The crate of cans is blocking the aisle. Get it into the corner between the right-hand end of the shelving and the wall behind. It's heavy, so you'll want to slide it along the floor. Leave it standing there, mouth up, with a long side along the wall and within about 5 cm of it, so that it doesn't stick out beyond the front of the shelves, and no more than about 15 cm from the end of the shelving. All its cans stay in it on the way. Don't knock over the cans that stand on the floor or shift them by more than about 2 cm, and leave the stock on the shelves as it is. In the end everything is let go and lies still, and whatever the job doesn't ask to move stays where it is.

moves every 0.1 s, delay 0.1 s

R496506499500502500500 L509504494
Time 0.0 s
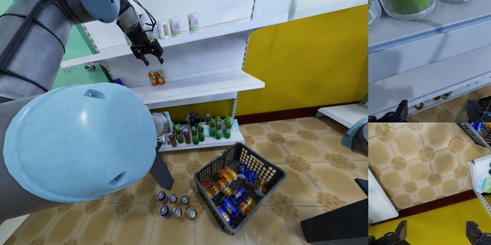C537 R693518350516588545407499536087 L459518409516588545593502464087

R493512498501504500500 L518507489501501500500
R486523496502508499500 L536515477501503499500
R480533495502511499500 L552522468502504499500
R473545493503516498500 L566530456503505499500
R467554492504519498500 L575536448503506498500
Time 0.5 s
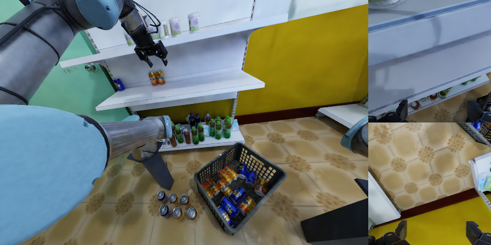C537 R690523349519587545409499542087 L466521404517588545593502462087

R462562490504522497500 L579542440504507498500
R460566489505523497500 L580546435504507497500
R458569489505524496500 L576552430504508497500
R457570488505524496500 L572555426505508497500
R457571488504525496500 L565560423505509497500
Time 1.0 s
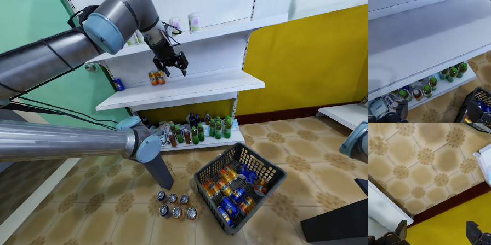C537 R679542347531585542420499561087 L489534387521586546590501456087

R457571488504525495500 L558564421505509497500
R457570488504525495500 L549568419505509497500
R457570488504525495500 L541572418504509497500
R456570487504525494500 L530575417504509497500
R456570487504525494500 L522578416504510497500
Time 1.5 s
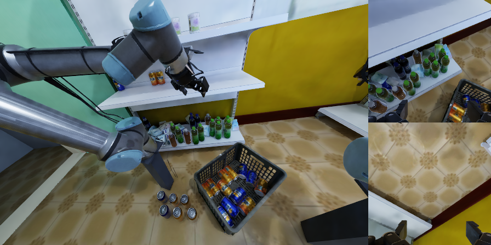C537 R666563343545582535439500579087 L506553364528583548586501448087

R456570487504524494500 L511580417504510497500
R456570487504524494500 L503581417504510497500
R456570487503524494460 L495584420504509497460
R456570487503524493460 L489586423504509496460
R456570487502524493460 L484589429504509496460
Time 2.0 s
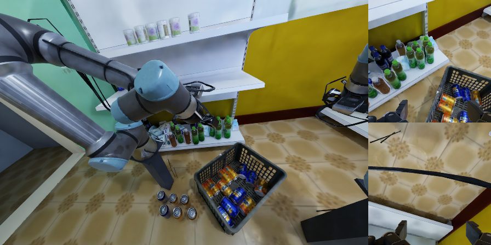C537 R653585340556579524461500592087 L511577340535580548580501440087

R457570487502524493490 L481592434504509496490
R457570487502524493460 L477596441504509496460
R456571487501525493460 L474599447504509497460
R456571487501525493460 L471602455503509497460
R456572487501525493460 L469604462503508497460
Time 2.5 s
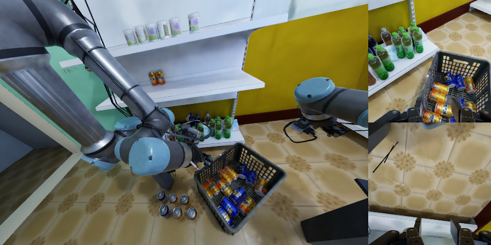C537 R640606336566575509486500599043 L506605320543577548574501433042

R458573487500524494460 L467605470503508497463
R459574487500522494473 L465606477503508497476
R462576488500520495488 L463607484503508497490
R465577490500518495493 L462608490502507497493
R469579491500515496500 L460608497502507497500
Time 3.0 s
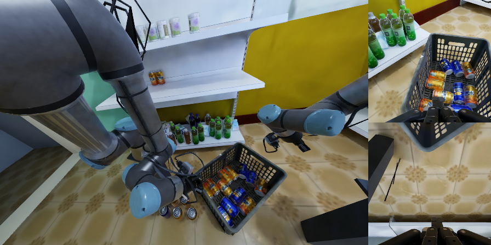C537 R627628332570571493510500599001 L496637311549574547568501427001

R472581493499513497500 L460608502502506497500
R476581495500510498500 L459608508502506497500
R479580496500507499500 L458608512502506497500
R484573497500505499500 L460601514502506497500
R487565498 L462595515502505497500
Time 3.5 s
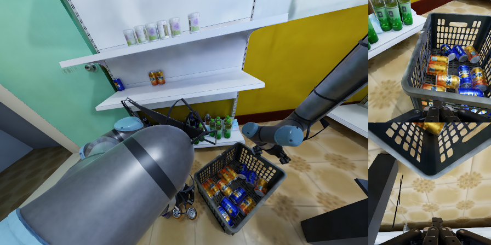C537 R619651331571569483523500597000 L485669311554571545564500423000

R491552499 L468577514501504498500
R494541499 L474562511501503498500
R496527500 L483541508
R498517500 L489525505
R498509500 L494514503
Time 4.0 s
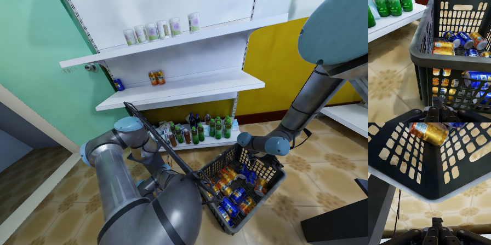C537 R616666330571568482525500597000 L476691314557569544560500420000

R499504500 L497507501
R499502500 L499503500
hold
hold
hold
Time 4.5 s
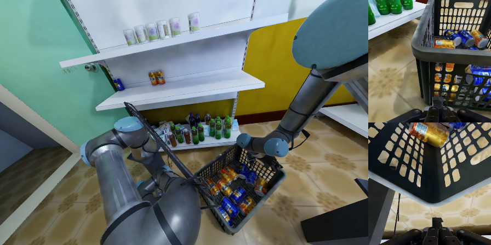C537 R616668330571568482525500597000 L475694315558569543560500420000

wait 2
R502514500 L506509504
R503527500 L513517508500501501500
R504551500500499500500 L521532513
R506571499 L526543517
R506586499 L527551517
R506595498 L526555517
R505598498 L524556516
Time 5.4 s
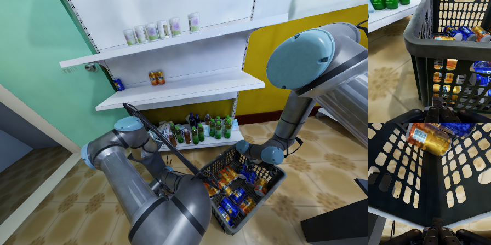C537 R617684330571568482524500597000 L481704318558569543559500419000

R505599498 L522556515
R508583497 L521546514
R512567496 L520537513
R515541496 L518521512
R517520496 L517508510
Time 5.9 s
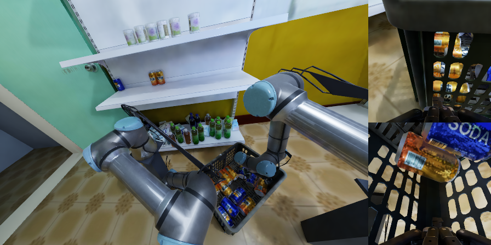C537 R619710329571568483524500597000 L488718322558570543559500419000

R518503497 L516497509
R518492498 L516490509
R523488499499501500500 L521488510
R527488501499502500500 L526488512
R535488504 L536488515
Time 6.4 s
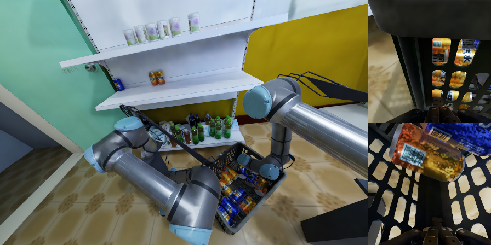C537 R624712328571568482524500597000 L492719325557570543559501419000

R543489505500503500500 L543490518
R500500500500500500500 L500500500
R500500500 L500500500
L494500497
R503499501 L493501497
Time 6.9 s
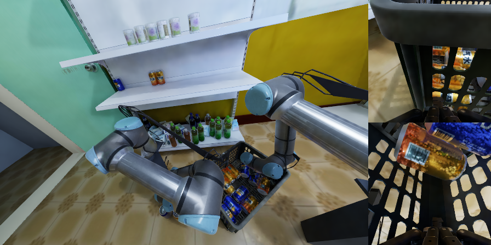C537 R627711329571568481525500597000 L497717327558570543559501419000

R503499501 L495501499
R503499500 L496501500
R502499500 L498500500
L498500501
hold
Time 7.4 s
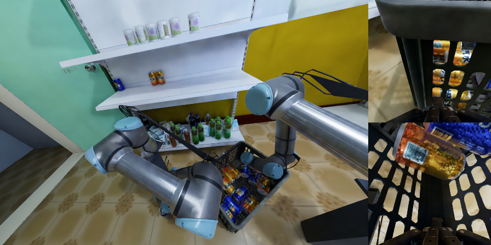C537 R628711329571568482525500597000 L496717326558569543559500419000

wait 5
R496506502 L502506500
R492512505501501500500 L502511500
R496508504 L506508502
R501503501 L508502504
R508495500 L512495506
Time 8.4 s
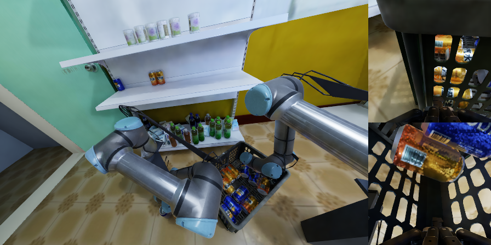C537 R627712330571568481525500597000 L496719327558570543559501419000

R513489499500501500500 L515488507
R521488499500502500500 L521487509
R526488501 L528487511
R535489502500503500500 L538488514
R542490504500503500500 L546490517
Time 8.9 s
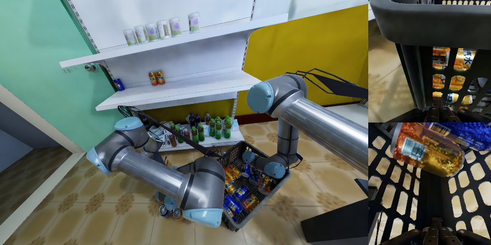C537 R632710330570568480527500596000 L500717330557570543559501419000

R549491506500503500500 L552491519
R554492507500503500500 L556492520
R556492509 L559492521
R558492511 L560492521
R558491514 L560492522
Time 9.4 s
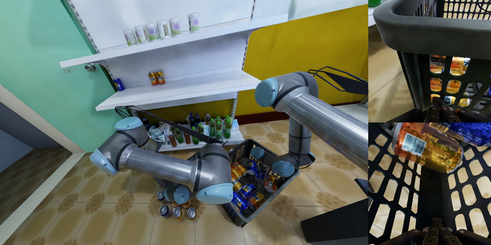C537 R646708332569569479530500595000 L514715335557570543559501419000

R559491516 L560492522
R559491517500501499500 L560492523
R500500500500500500500 L500500500
R500500500 L500500500
R491501497
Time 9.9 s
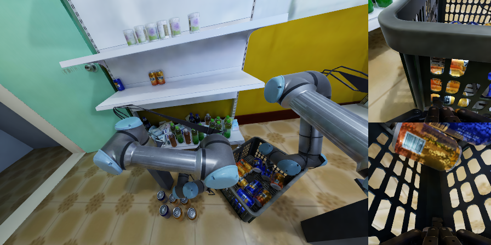C537 R658706335569569478530500595000 L525713339557570543559501420000

R490501497 L504500502
R494501499 L505500501
R496500500 L503500501
R498500500 L503500500
L502500500
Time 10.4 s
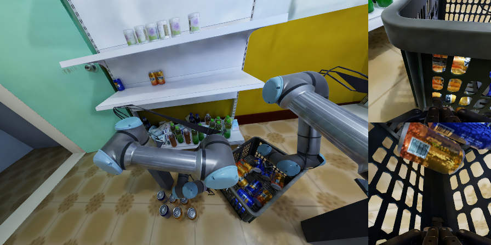C537 R655706334569569478530500595000 L525714339557570543559501419000

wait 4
R501506504 L498505501
R501511508499501499500 L496510503
R505508506 L499507505
R509502503 L501502506
R514494502 L507495507
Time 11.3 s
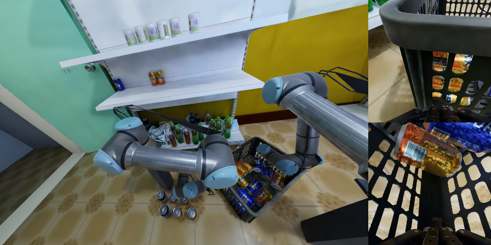C537 R655708336569569478530500595000 L525715340558570543559500419000

R516488502 L511489507
R522487506 L519487509
R528488510 L527487512
R537490514 L536489515
R500500500 L500500500
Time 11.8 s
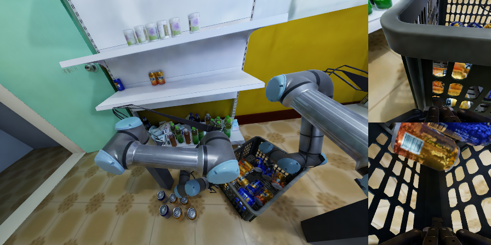C537 R660705337569568477531501595000 L529713342557570543559501419000

R500500500 L500500500
R488503494 L493501497
R486503494 L493501497
R488503495 L494501498
R493502497 L496501499
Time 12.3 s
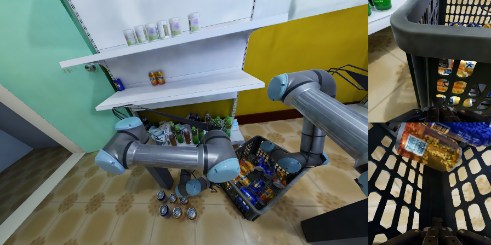C537 R661705337570568477531500595000 L530712342558570543559500420000

R497501499 L497501500
L498501500
hold
hold
hold
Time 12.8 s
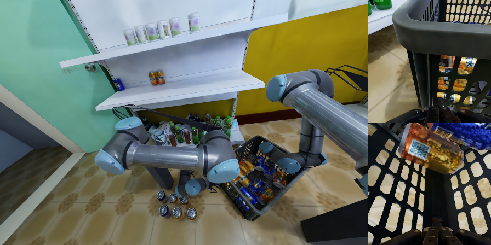C537 R660705337570568477531500595000 L529713342558570543559501420000

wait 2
R502505504500499501500 L503505498
R504511508 L505510496
R509508507 L508507498
R512503505 L510502500
R515495504 L513495503
R516489503 L515489505
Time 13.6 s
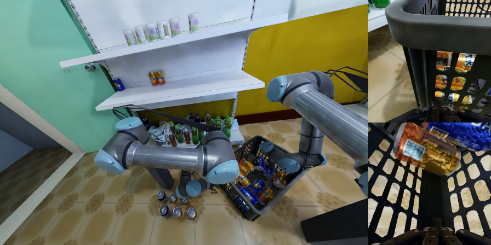C537 R662707339569569478530500595000 L530714342558570543559501419000

R521488505 L522487508
R526488509 L527488511
R536488515 L537489516
R543490519 L544490519
R549490521 L551491522
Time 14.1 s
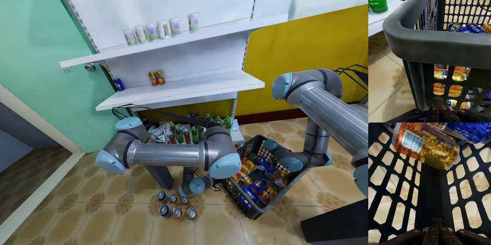C537 R668704341569569478530501595000 L536712344557570543559501419000

R553491523 L555492524
R500500500 L500500500
R500500500 L500500500500500500500
R491501496 L486501494
R492501495 L485502493
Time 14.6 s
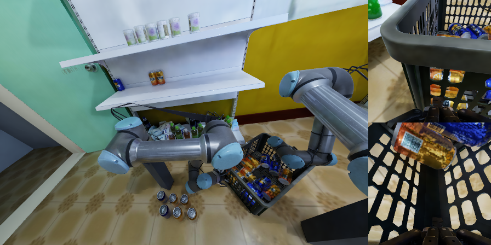C537 R675703344569569478530500595000 L546711348557570543559501419000

R496501497 L487502494
R498501498 L493501497
R499501498 L496500498
R499500498
hold
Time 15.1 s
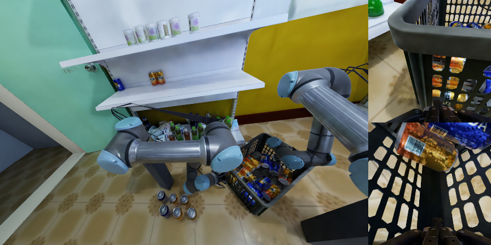C537 R674703343569569478530500595000 L542711347557570543559501419000

hold
hold
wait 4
R504504504 L506503505
R509507506500501500500 L511507509
R513509509 L516509513499501499500
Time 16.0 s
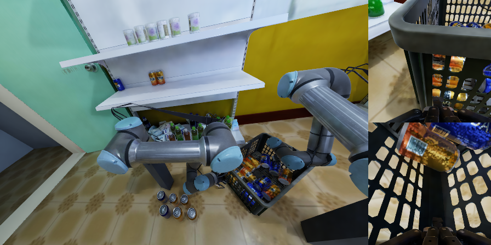C537 R674703343569569478530501595000 L542711347557570543559501419000

R517509510500502499500 L519510516
R518503507 L519504515
R518497504 L518498513
R519490504 L518491511
R520485505 L520485510
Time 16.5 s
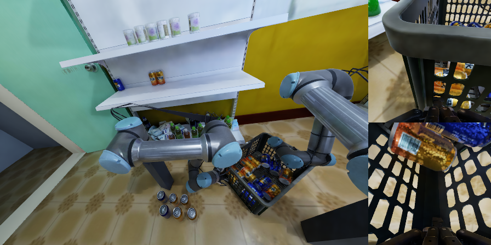C537 R678705345569568476531501595000 L547713350558570542558500419000

R526485509 L527485512
R532487514 L533486514
R541489518 L541489518
R548490522 L549490521
R553490525 L554491523
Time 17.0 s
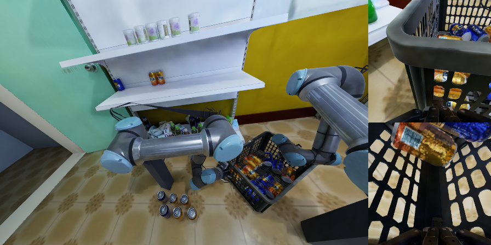C537 R686701347569568476532501595000 L554710354558570542558500419000

R556490526 L557491524
R500500500500500500500 L500500500
R500500500 L500500500500500500500
R491501496 L490501496
R491501496 L491503497
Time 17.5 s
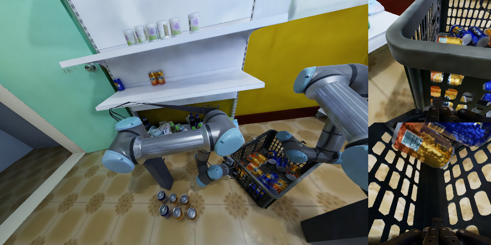C537 R693700350569568476532501595000 L563709358558570542559500419000

R495501497 L496502499
R498501498 L498501499
R499500499
hold
hold
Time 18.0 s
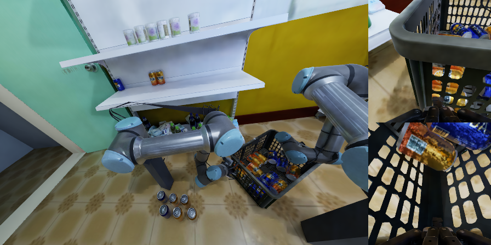C537 R691701349569568476532502595000 L562709357557570542558500419000

hold
R504505501501502499500 L501506503
R508511502502503499500 L503511507
R513507501502503499500 L506507508
R516502499501503499500 L510501509
R518494501 L513494509
R518488502 L515488508
R524487506 L523486510
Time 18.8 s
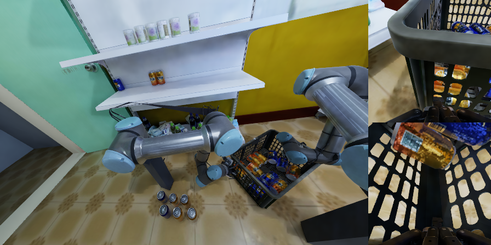C537 R694702349569568475534500594000 L563711359557571542558501419000

R529487510 L529487512
R539487516 L539488515
R546489519 L547490519
R552489522 L553490521
R555490523 L557491523
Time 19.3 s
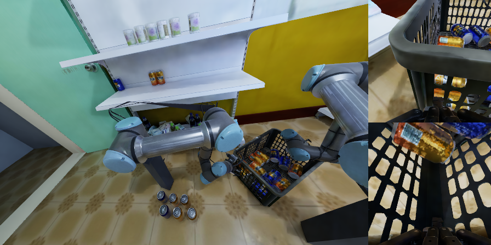C537 R703699352569568475534501594000 L571708362557571542558501419000

R557490524 L559490523
R559490525 L559490524
R500500500 L500500500
R500500500 L500500500500500500500
R491500496
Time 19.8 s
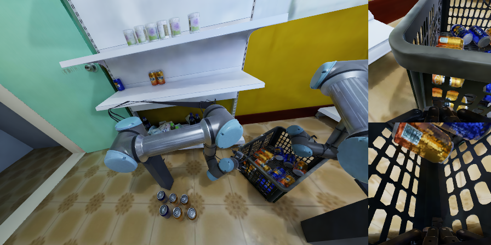C537 R713697356569568475534500594000 L581707366557571542558501419000

R490501495 L504501502
R494501496 L504501502
R497500498 L503500501
L502500501
hold
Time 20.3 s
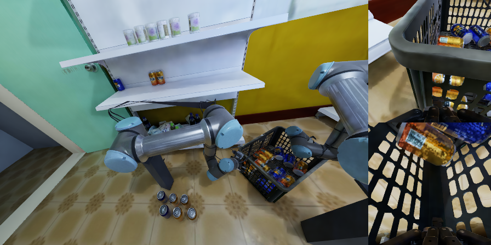C537 R711697355569568475535500594000 L582707366557571542558501419000

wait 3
R503506503 L497504500
R505511505500501501500 L495510500499501499500
R508508504 L498507502
R511503501 L502503503
R513496501 L507496504
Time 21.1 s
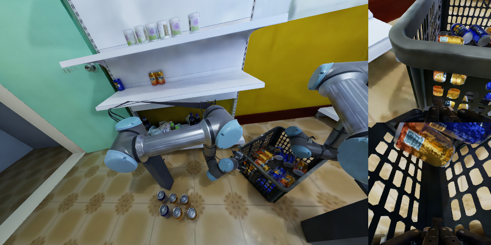C537 R711699356569568475535500594000 L581708366557571541558500419000

R515490502 L510490505
R521488506 L517489507
R525488509 L524488509
R534489514 L534488513
R541490518 L541490515
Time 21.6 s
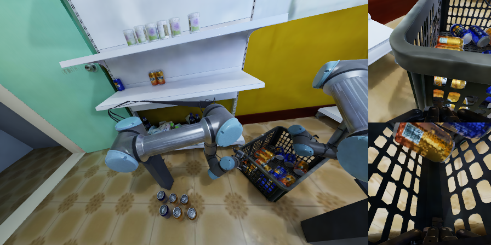C537 R716697357568569474535501594000 L585707368557571540558500418000

R547491520500499500500 L547491517
R551491522 L551491519
R554491522 L553491520
R555491523 L555491521
R556492523 L555491521
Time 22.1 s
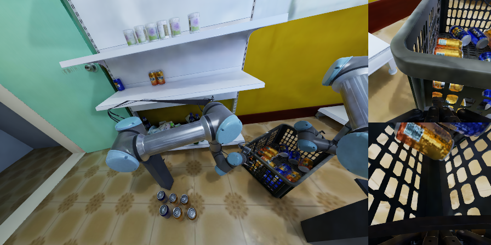C537 R729695362568569474535501594000 L598705373557571540558500418000

R556492523 L555491521
R556492523 L555492521
R556492523 L554494521
R556491523 L554494520
R500500500 L500500500
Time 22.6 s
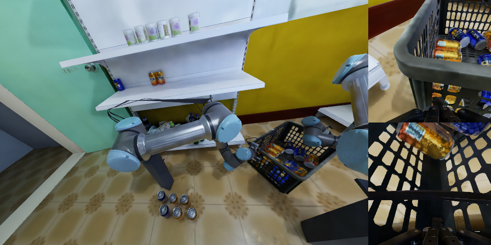C537 R745693369568569474534501594000 L611702378558571540558500418000

R500500500
R487502495 L487502496
R487502495 L487502495
R491502496 L493499497
R494501498 L497499497
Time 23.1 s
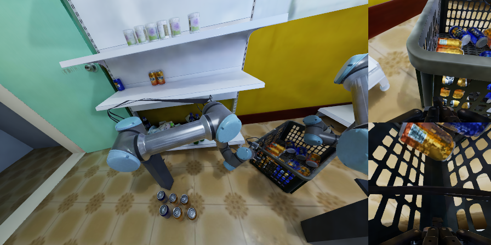C537 R746693369568569474534501594000 L612703378557571540558500418000

R497501499 L499499498
hold
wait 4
R502504504500498500500 L506504498
R503508508500497500500 L511508495
R506507510500496500500 L515509495
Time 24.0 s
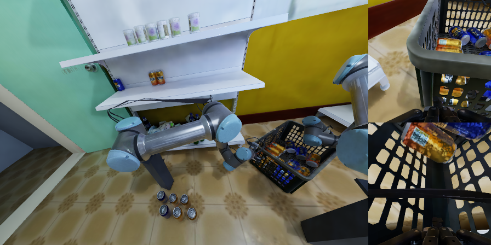C537 R745693369568569475534501594000 L612702378558571540558500418000

R509506511500496500500 L516509494
R511500509500497500500 L516503498
R514495506 L515498501
R517490506 L516493504
R520487507 L517491507
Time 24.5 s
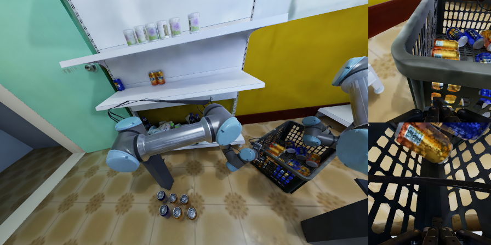C537 R748695372569568477531501595000 L617703377558571540558500418000

R500500500 L500500500
R500500500 L500500500
R492505497 L497502500
R493505497 L497502500
R494505497 L497502500
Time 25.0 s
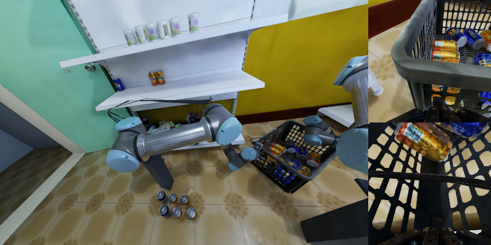C537 R749694372569568477531501595000 L618702377558571540558500418000

R497503498 L498502500
R498501499 L498502500
L499502500
hold
hold
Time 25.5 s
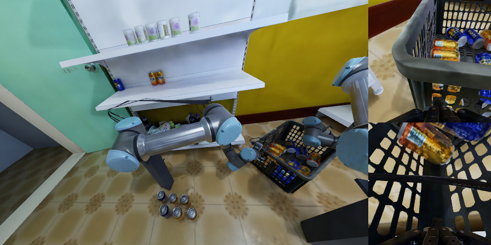C537 R748695371569568477531501595000 L618703377558571540558500418000

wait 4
R503500502 L500502500
R504501504 L499505500
R508497504 L502501502
R511494503 L506497503
R515490503 L511491506
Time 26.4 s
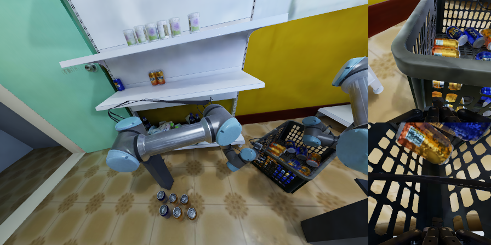C537 R748695372569568477531501595000 L618704377558571540558500418000

R518486506 L515488507
R525487510 L524487511
R532488514 L532487514
R541489518 L541488518
R547490521 L547490521
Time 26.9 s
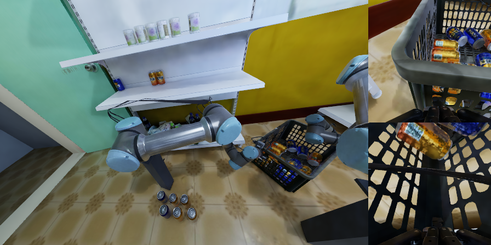C537 R754692374569569477530501595000 L622702379557571540558500418000

R552491523 L551493522
R554491524 L553494523
R555491524 L554494524
R555492524 L553494524
R548494520 L546495521
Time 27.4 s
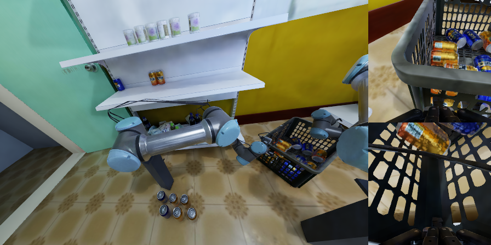C537 R768689381569568477530501595000 L637700385557571540558500418000

R541495517 L540495518
R529496512 L528496513
R518498507 L518497509
R511499504 L510498506
R506500502 L505498504
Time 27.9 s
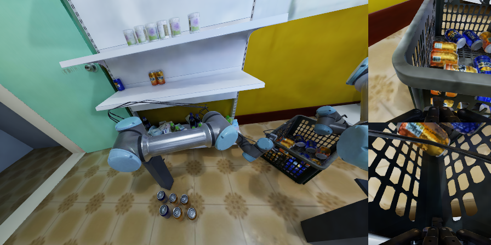C537 R779688386569568477530501595000 L648699389557571540558500418000

R503500501 L502498502
R502500500 L501499502
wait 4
R494491502 L496497498
R487483504500499500500 L491495496
R479462505500495500500 L483491492
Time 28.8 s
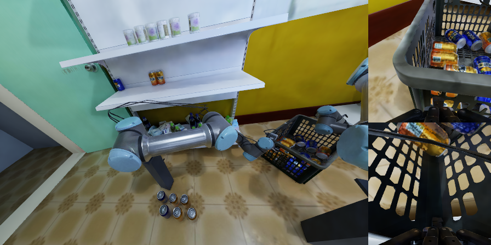C537 R780687386569569477531501595000 L649699390557571540558500418000

R473443507500490500500 L478487488
R463441494501473502500 L472482484500500500540
R454445481501457504500 L467478481500500500540
R445457467500443505540 L465473479500500500540
R441467456500433505540 L463469479501500500540
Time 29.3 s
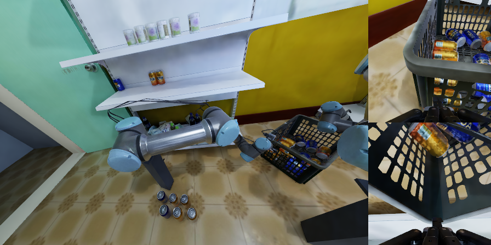C537 R772674385570570491512501599000 L642696387557571540558500418006

R437473451499428505540 L464464479501500500540
R434475448499425504540 L464460479500500500540
R432476447498424504540 L466456480500500500540
R431477447498423503540 L467453481500500499540
R431477446498423503540 L467451481500500499537
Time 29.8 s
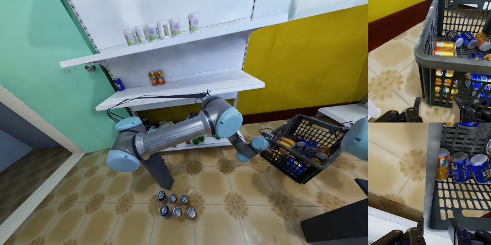C537 R754668370553576537443501582040 L631685381557571541558500419057

R432479446498424503540 L468450482500500499524
R444482456499438502540 L475461486500500500511
R443482454499437502527 L476462486500500500508
R454484463500449501512 L483473490
R449484459499445501507 L482471489
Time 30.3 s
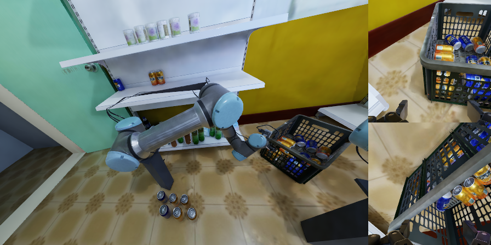C537 R738664357518580557405500530082 L623673377557571541558500419087

R448485457498443501500 L483471489
R446486454497440500500 L482470489
R451487459498447500500 L484474490
R458489465498455500500 L487478491
R470491476499469500500 L491484493
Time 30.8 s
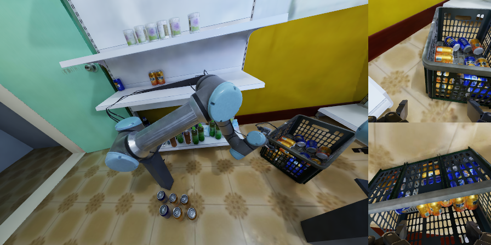C537 R724661344485582555403500474087 L618665375557571541558500419087

R481494485500481500500 L494489495
R490496492500490500500 L497493496
R495498496500495500500 L498496497
R497499498 L499497498
L499498498
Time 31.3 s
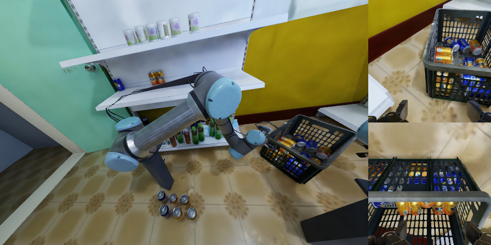C537 R718659340473582551411499455087 L616662374557571541558500419087

L500498498
L500498499
hold
hold
hold
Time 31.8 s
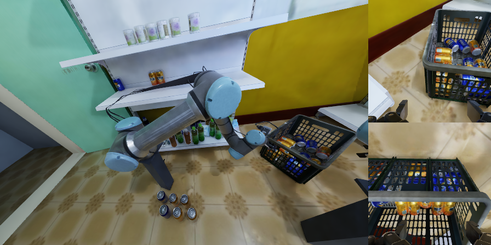C537 R718659339473582550411499454087 L616661373557571541558500419087

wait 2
R501514500
R500527500
R500554500
R500575500
R499594500
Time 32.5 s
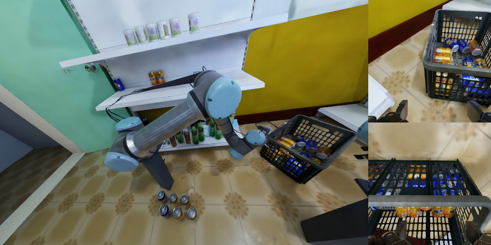C537 R718665339473582550411499454087 L616661373557571541558500419087

R498606500
R498613500
R497617500500501500500
R497618500
R496619501
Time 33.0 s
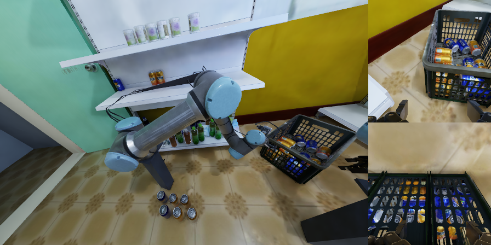C537 R718696339473582550411499454087 L616661373557571541558500419087

R494613504
R492608508
R490597513
R488589518
R487565521
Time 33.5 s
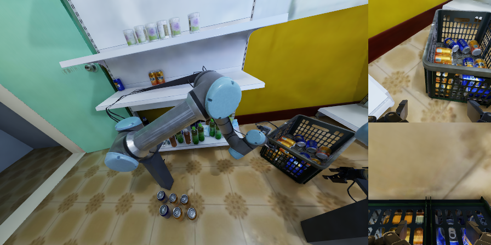C537 R717729341474582551411499455087 L616661373557571541558500419087

R486545523
R487522521
R488506519
R487495519501501500500
R486488519501502500500
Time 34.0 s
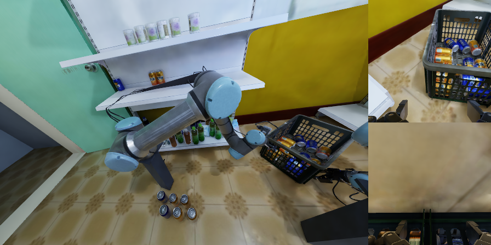C537 R714741347474582551411500455087 L616661373557571541558500419087

R483486522501503501500
R482486524501504500500
R481487525501504500500
R481488526501504500500
R480489526501504500500
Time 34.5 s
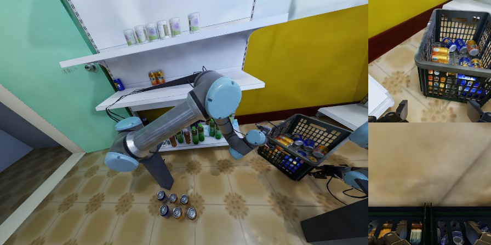C537 R709738353476582552409500458087 L616661373557571541558500419087

R480489526500504501500
R479490526500504501500
R479490527500504501500
R480489527500505500500
R481489527501505500500
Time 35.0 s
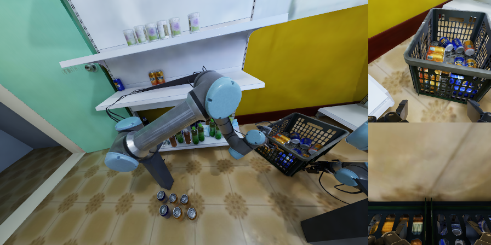C537 R704735360478582553407499462087 L616661373557571541558500419087

R481489527501505500500
R481490527501504500500
R481490527501504500500
R481490528500504500500
R482490528500504500500
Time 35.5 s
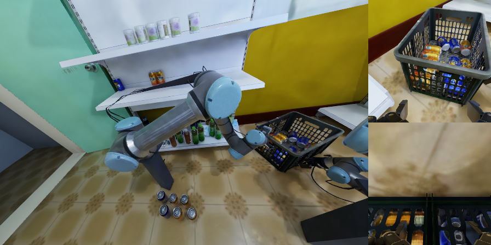C537 R699732368481582554405500467087 L616661373557571541558500419087

R482490528500504501500
R484489529500504500500
R485489529501504500500
R485488529501504500500
R486488529501504500500
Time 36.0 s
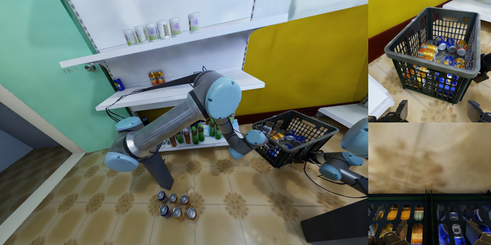C537 R694729376483582554404499472087 L616661373557571541558500419087

R486488530501504500500
R486488530501504500500
R487489530501504500500
R487489530501504499500
R487489531500504499500
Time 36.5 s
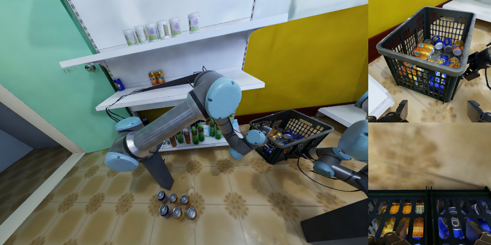C537 R689726384486582555403499476087 L616661373557571541558500419087

R488488531500504499500
R488488531500504500500
R488488531501504500500
R489488531501504500500
R489488532501504499500
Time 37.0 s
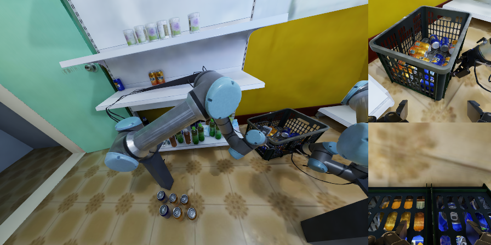C537 R686723392488582555402499481087 L616661373557571541558500419087

R489488532501504499500
R489487532501505499500
R500500500500500500500
hold
R503501496
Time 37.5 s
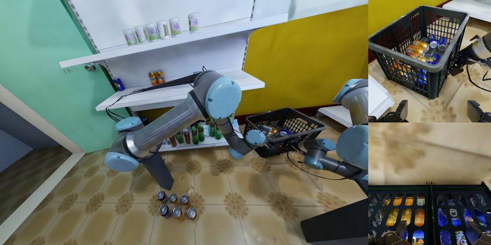C537 R683721397490582556401499484087 L616661373557571541558500419087

R503502495
R501502495
R499502497
R499502498
R499501499
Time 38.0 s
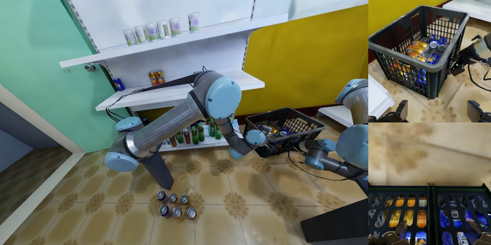C537 R684721396490582556401499483087 L616661373557571541558500419087

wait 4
R500505501501501499500
R500510503
R500506506
R499500510
R497493513500502499500
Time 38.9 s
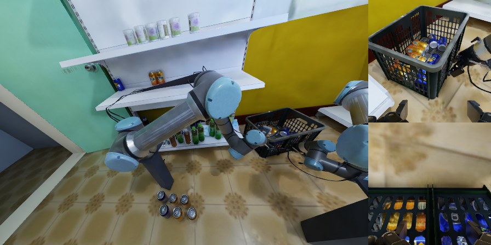C537 R684723397490582556401499484087 L616661373557571541558500419087

R496487516
R495485521500503499500
R493484525501503499500
R493485528501504499500
R492486530501504499500
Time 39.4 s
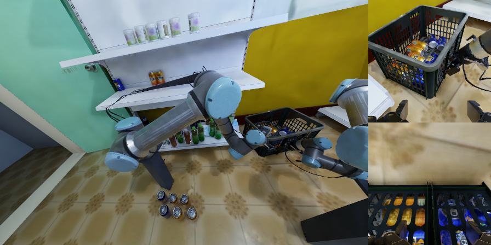C537 R682721400492583556401499486087 L616661373557571541558500419087

R493486531501504500500
R493486531501504500500
R493486532501504500500
R493486532501504499500
R493486532502504499500
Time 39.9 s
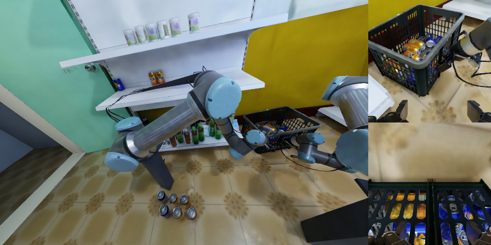C537 R679718408494583556400499491087 L616661373557571541558500419087

R493487532502504499500
R494487532502504499500
R494487532501504499500
R494486532501504500500
R494486533501504500500
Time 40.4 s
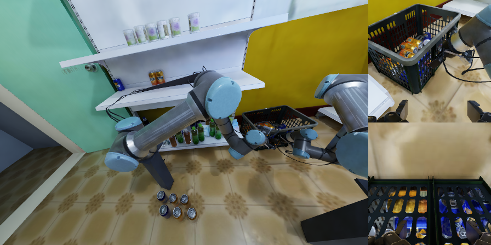C537 R677715417497582557400500495087 L616661373557571541558500419087

R494486533501504500500
R495486533501504499500
R495486533501504499500
R495486533501504499500
R500500500500500500500
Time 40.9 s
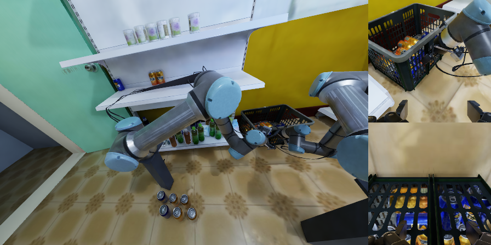C537 R675713424499583556400499499087 L616661373557571541558500419087

R500500500
R502500496
R502500496
R501501497
hold
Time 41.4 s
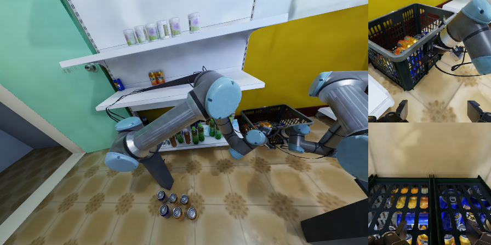C537 R675712425499583556400499499087 L616661373557571541558500419087

hold
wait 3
R500505500
R500510500501501499500
R500506503
R500501507
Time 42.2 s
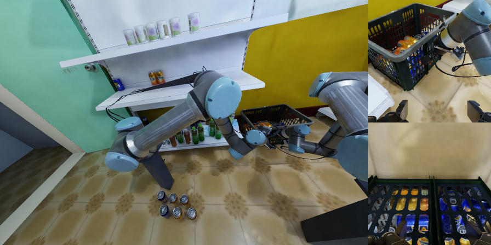C537 R675713424499582557400500499087 L616661373557571541558500419087

R499495511
R498490513500501500500
R497487517500502500500
R497484522
R497483524501503500500
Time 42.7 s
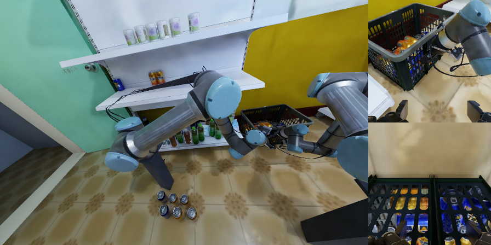C537 R675713426500583556400500500087 L616661373557571541558500419087

R498484524
R499487519
R500490514
R500492510
R501494507
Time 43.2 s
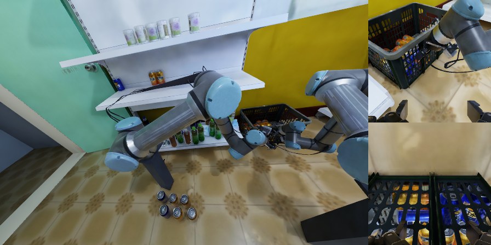C537 R674710431501583556400500503087 L616661373557571541558500419087

R501495506
R501495505
R501495505
R501495505
R501495505
R501495505
R501495505
R501495505
R501495505
R501495505
R501495505
R500492492
R500488479
R499473462
R499462446
R499438448
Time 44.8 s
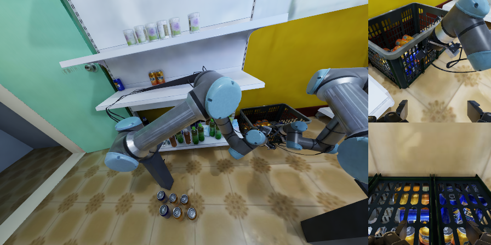C537 R674707427501582557400500503087 L616661373557571541558500419087

R499419454
R499403462
R499394468
R499395473
R499400476
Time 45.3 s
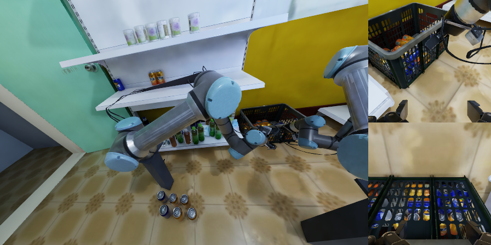C537 R674683414501582557400500503087 L616661373557571541558500419087

R499418481
R499434485
R499456490
R499473494
R499485497
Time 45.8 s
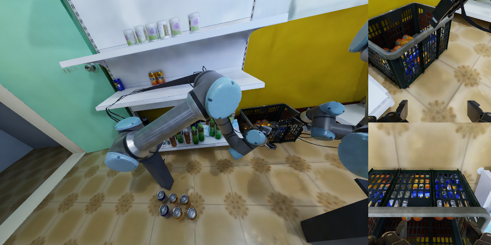C537 R673660409501582557400500503087 L616661373557571541558500419087

R500493498
R500497499
hold
hold
R500502501
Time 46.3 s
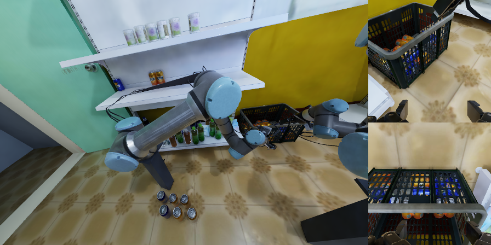C537 R673657408501582557400500503087 L616661373557571541558500419087

R500503501
R500503501
R500502501
hold
hold
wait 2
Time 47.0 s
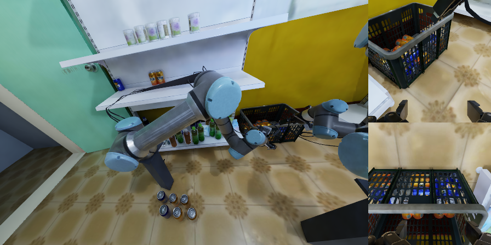C537 R673658408501582557400500503087 L616661373557571541558500419087

hold
hold
hold
hold
hold
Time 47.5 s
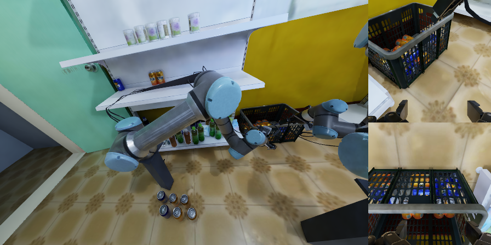C537 R673658408501582557400500503087 L616661373557571541558500419087

hold
hold
hold
hold
hold
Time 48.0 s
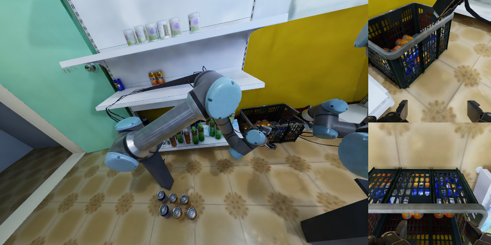C537 R673657408501582557400500503087 L616661373557571541558500419087

done
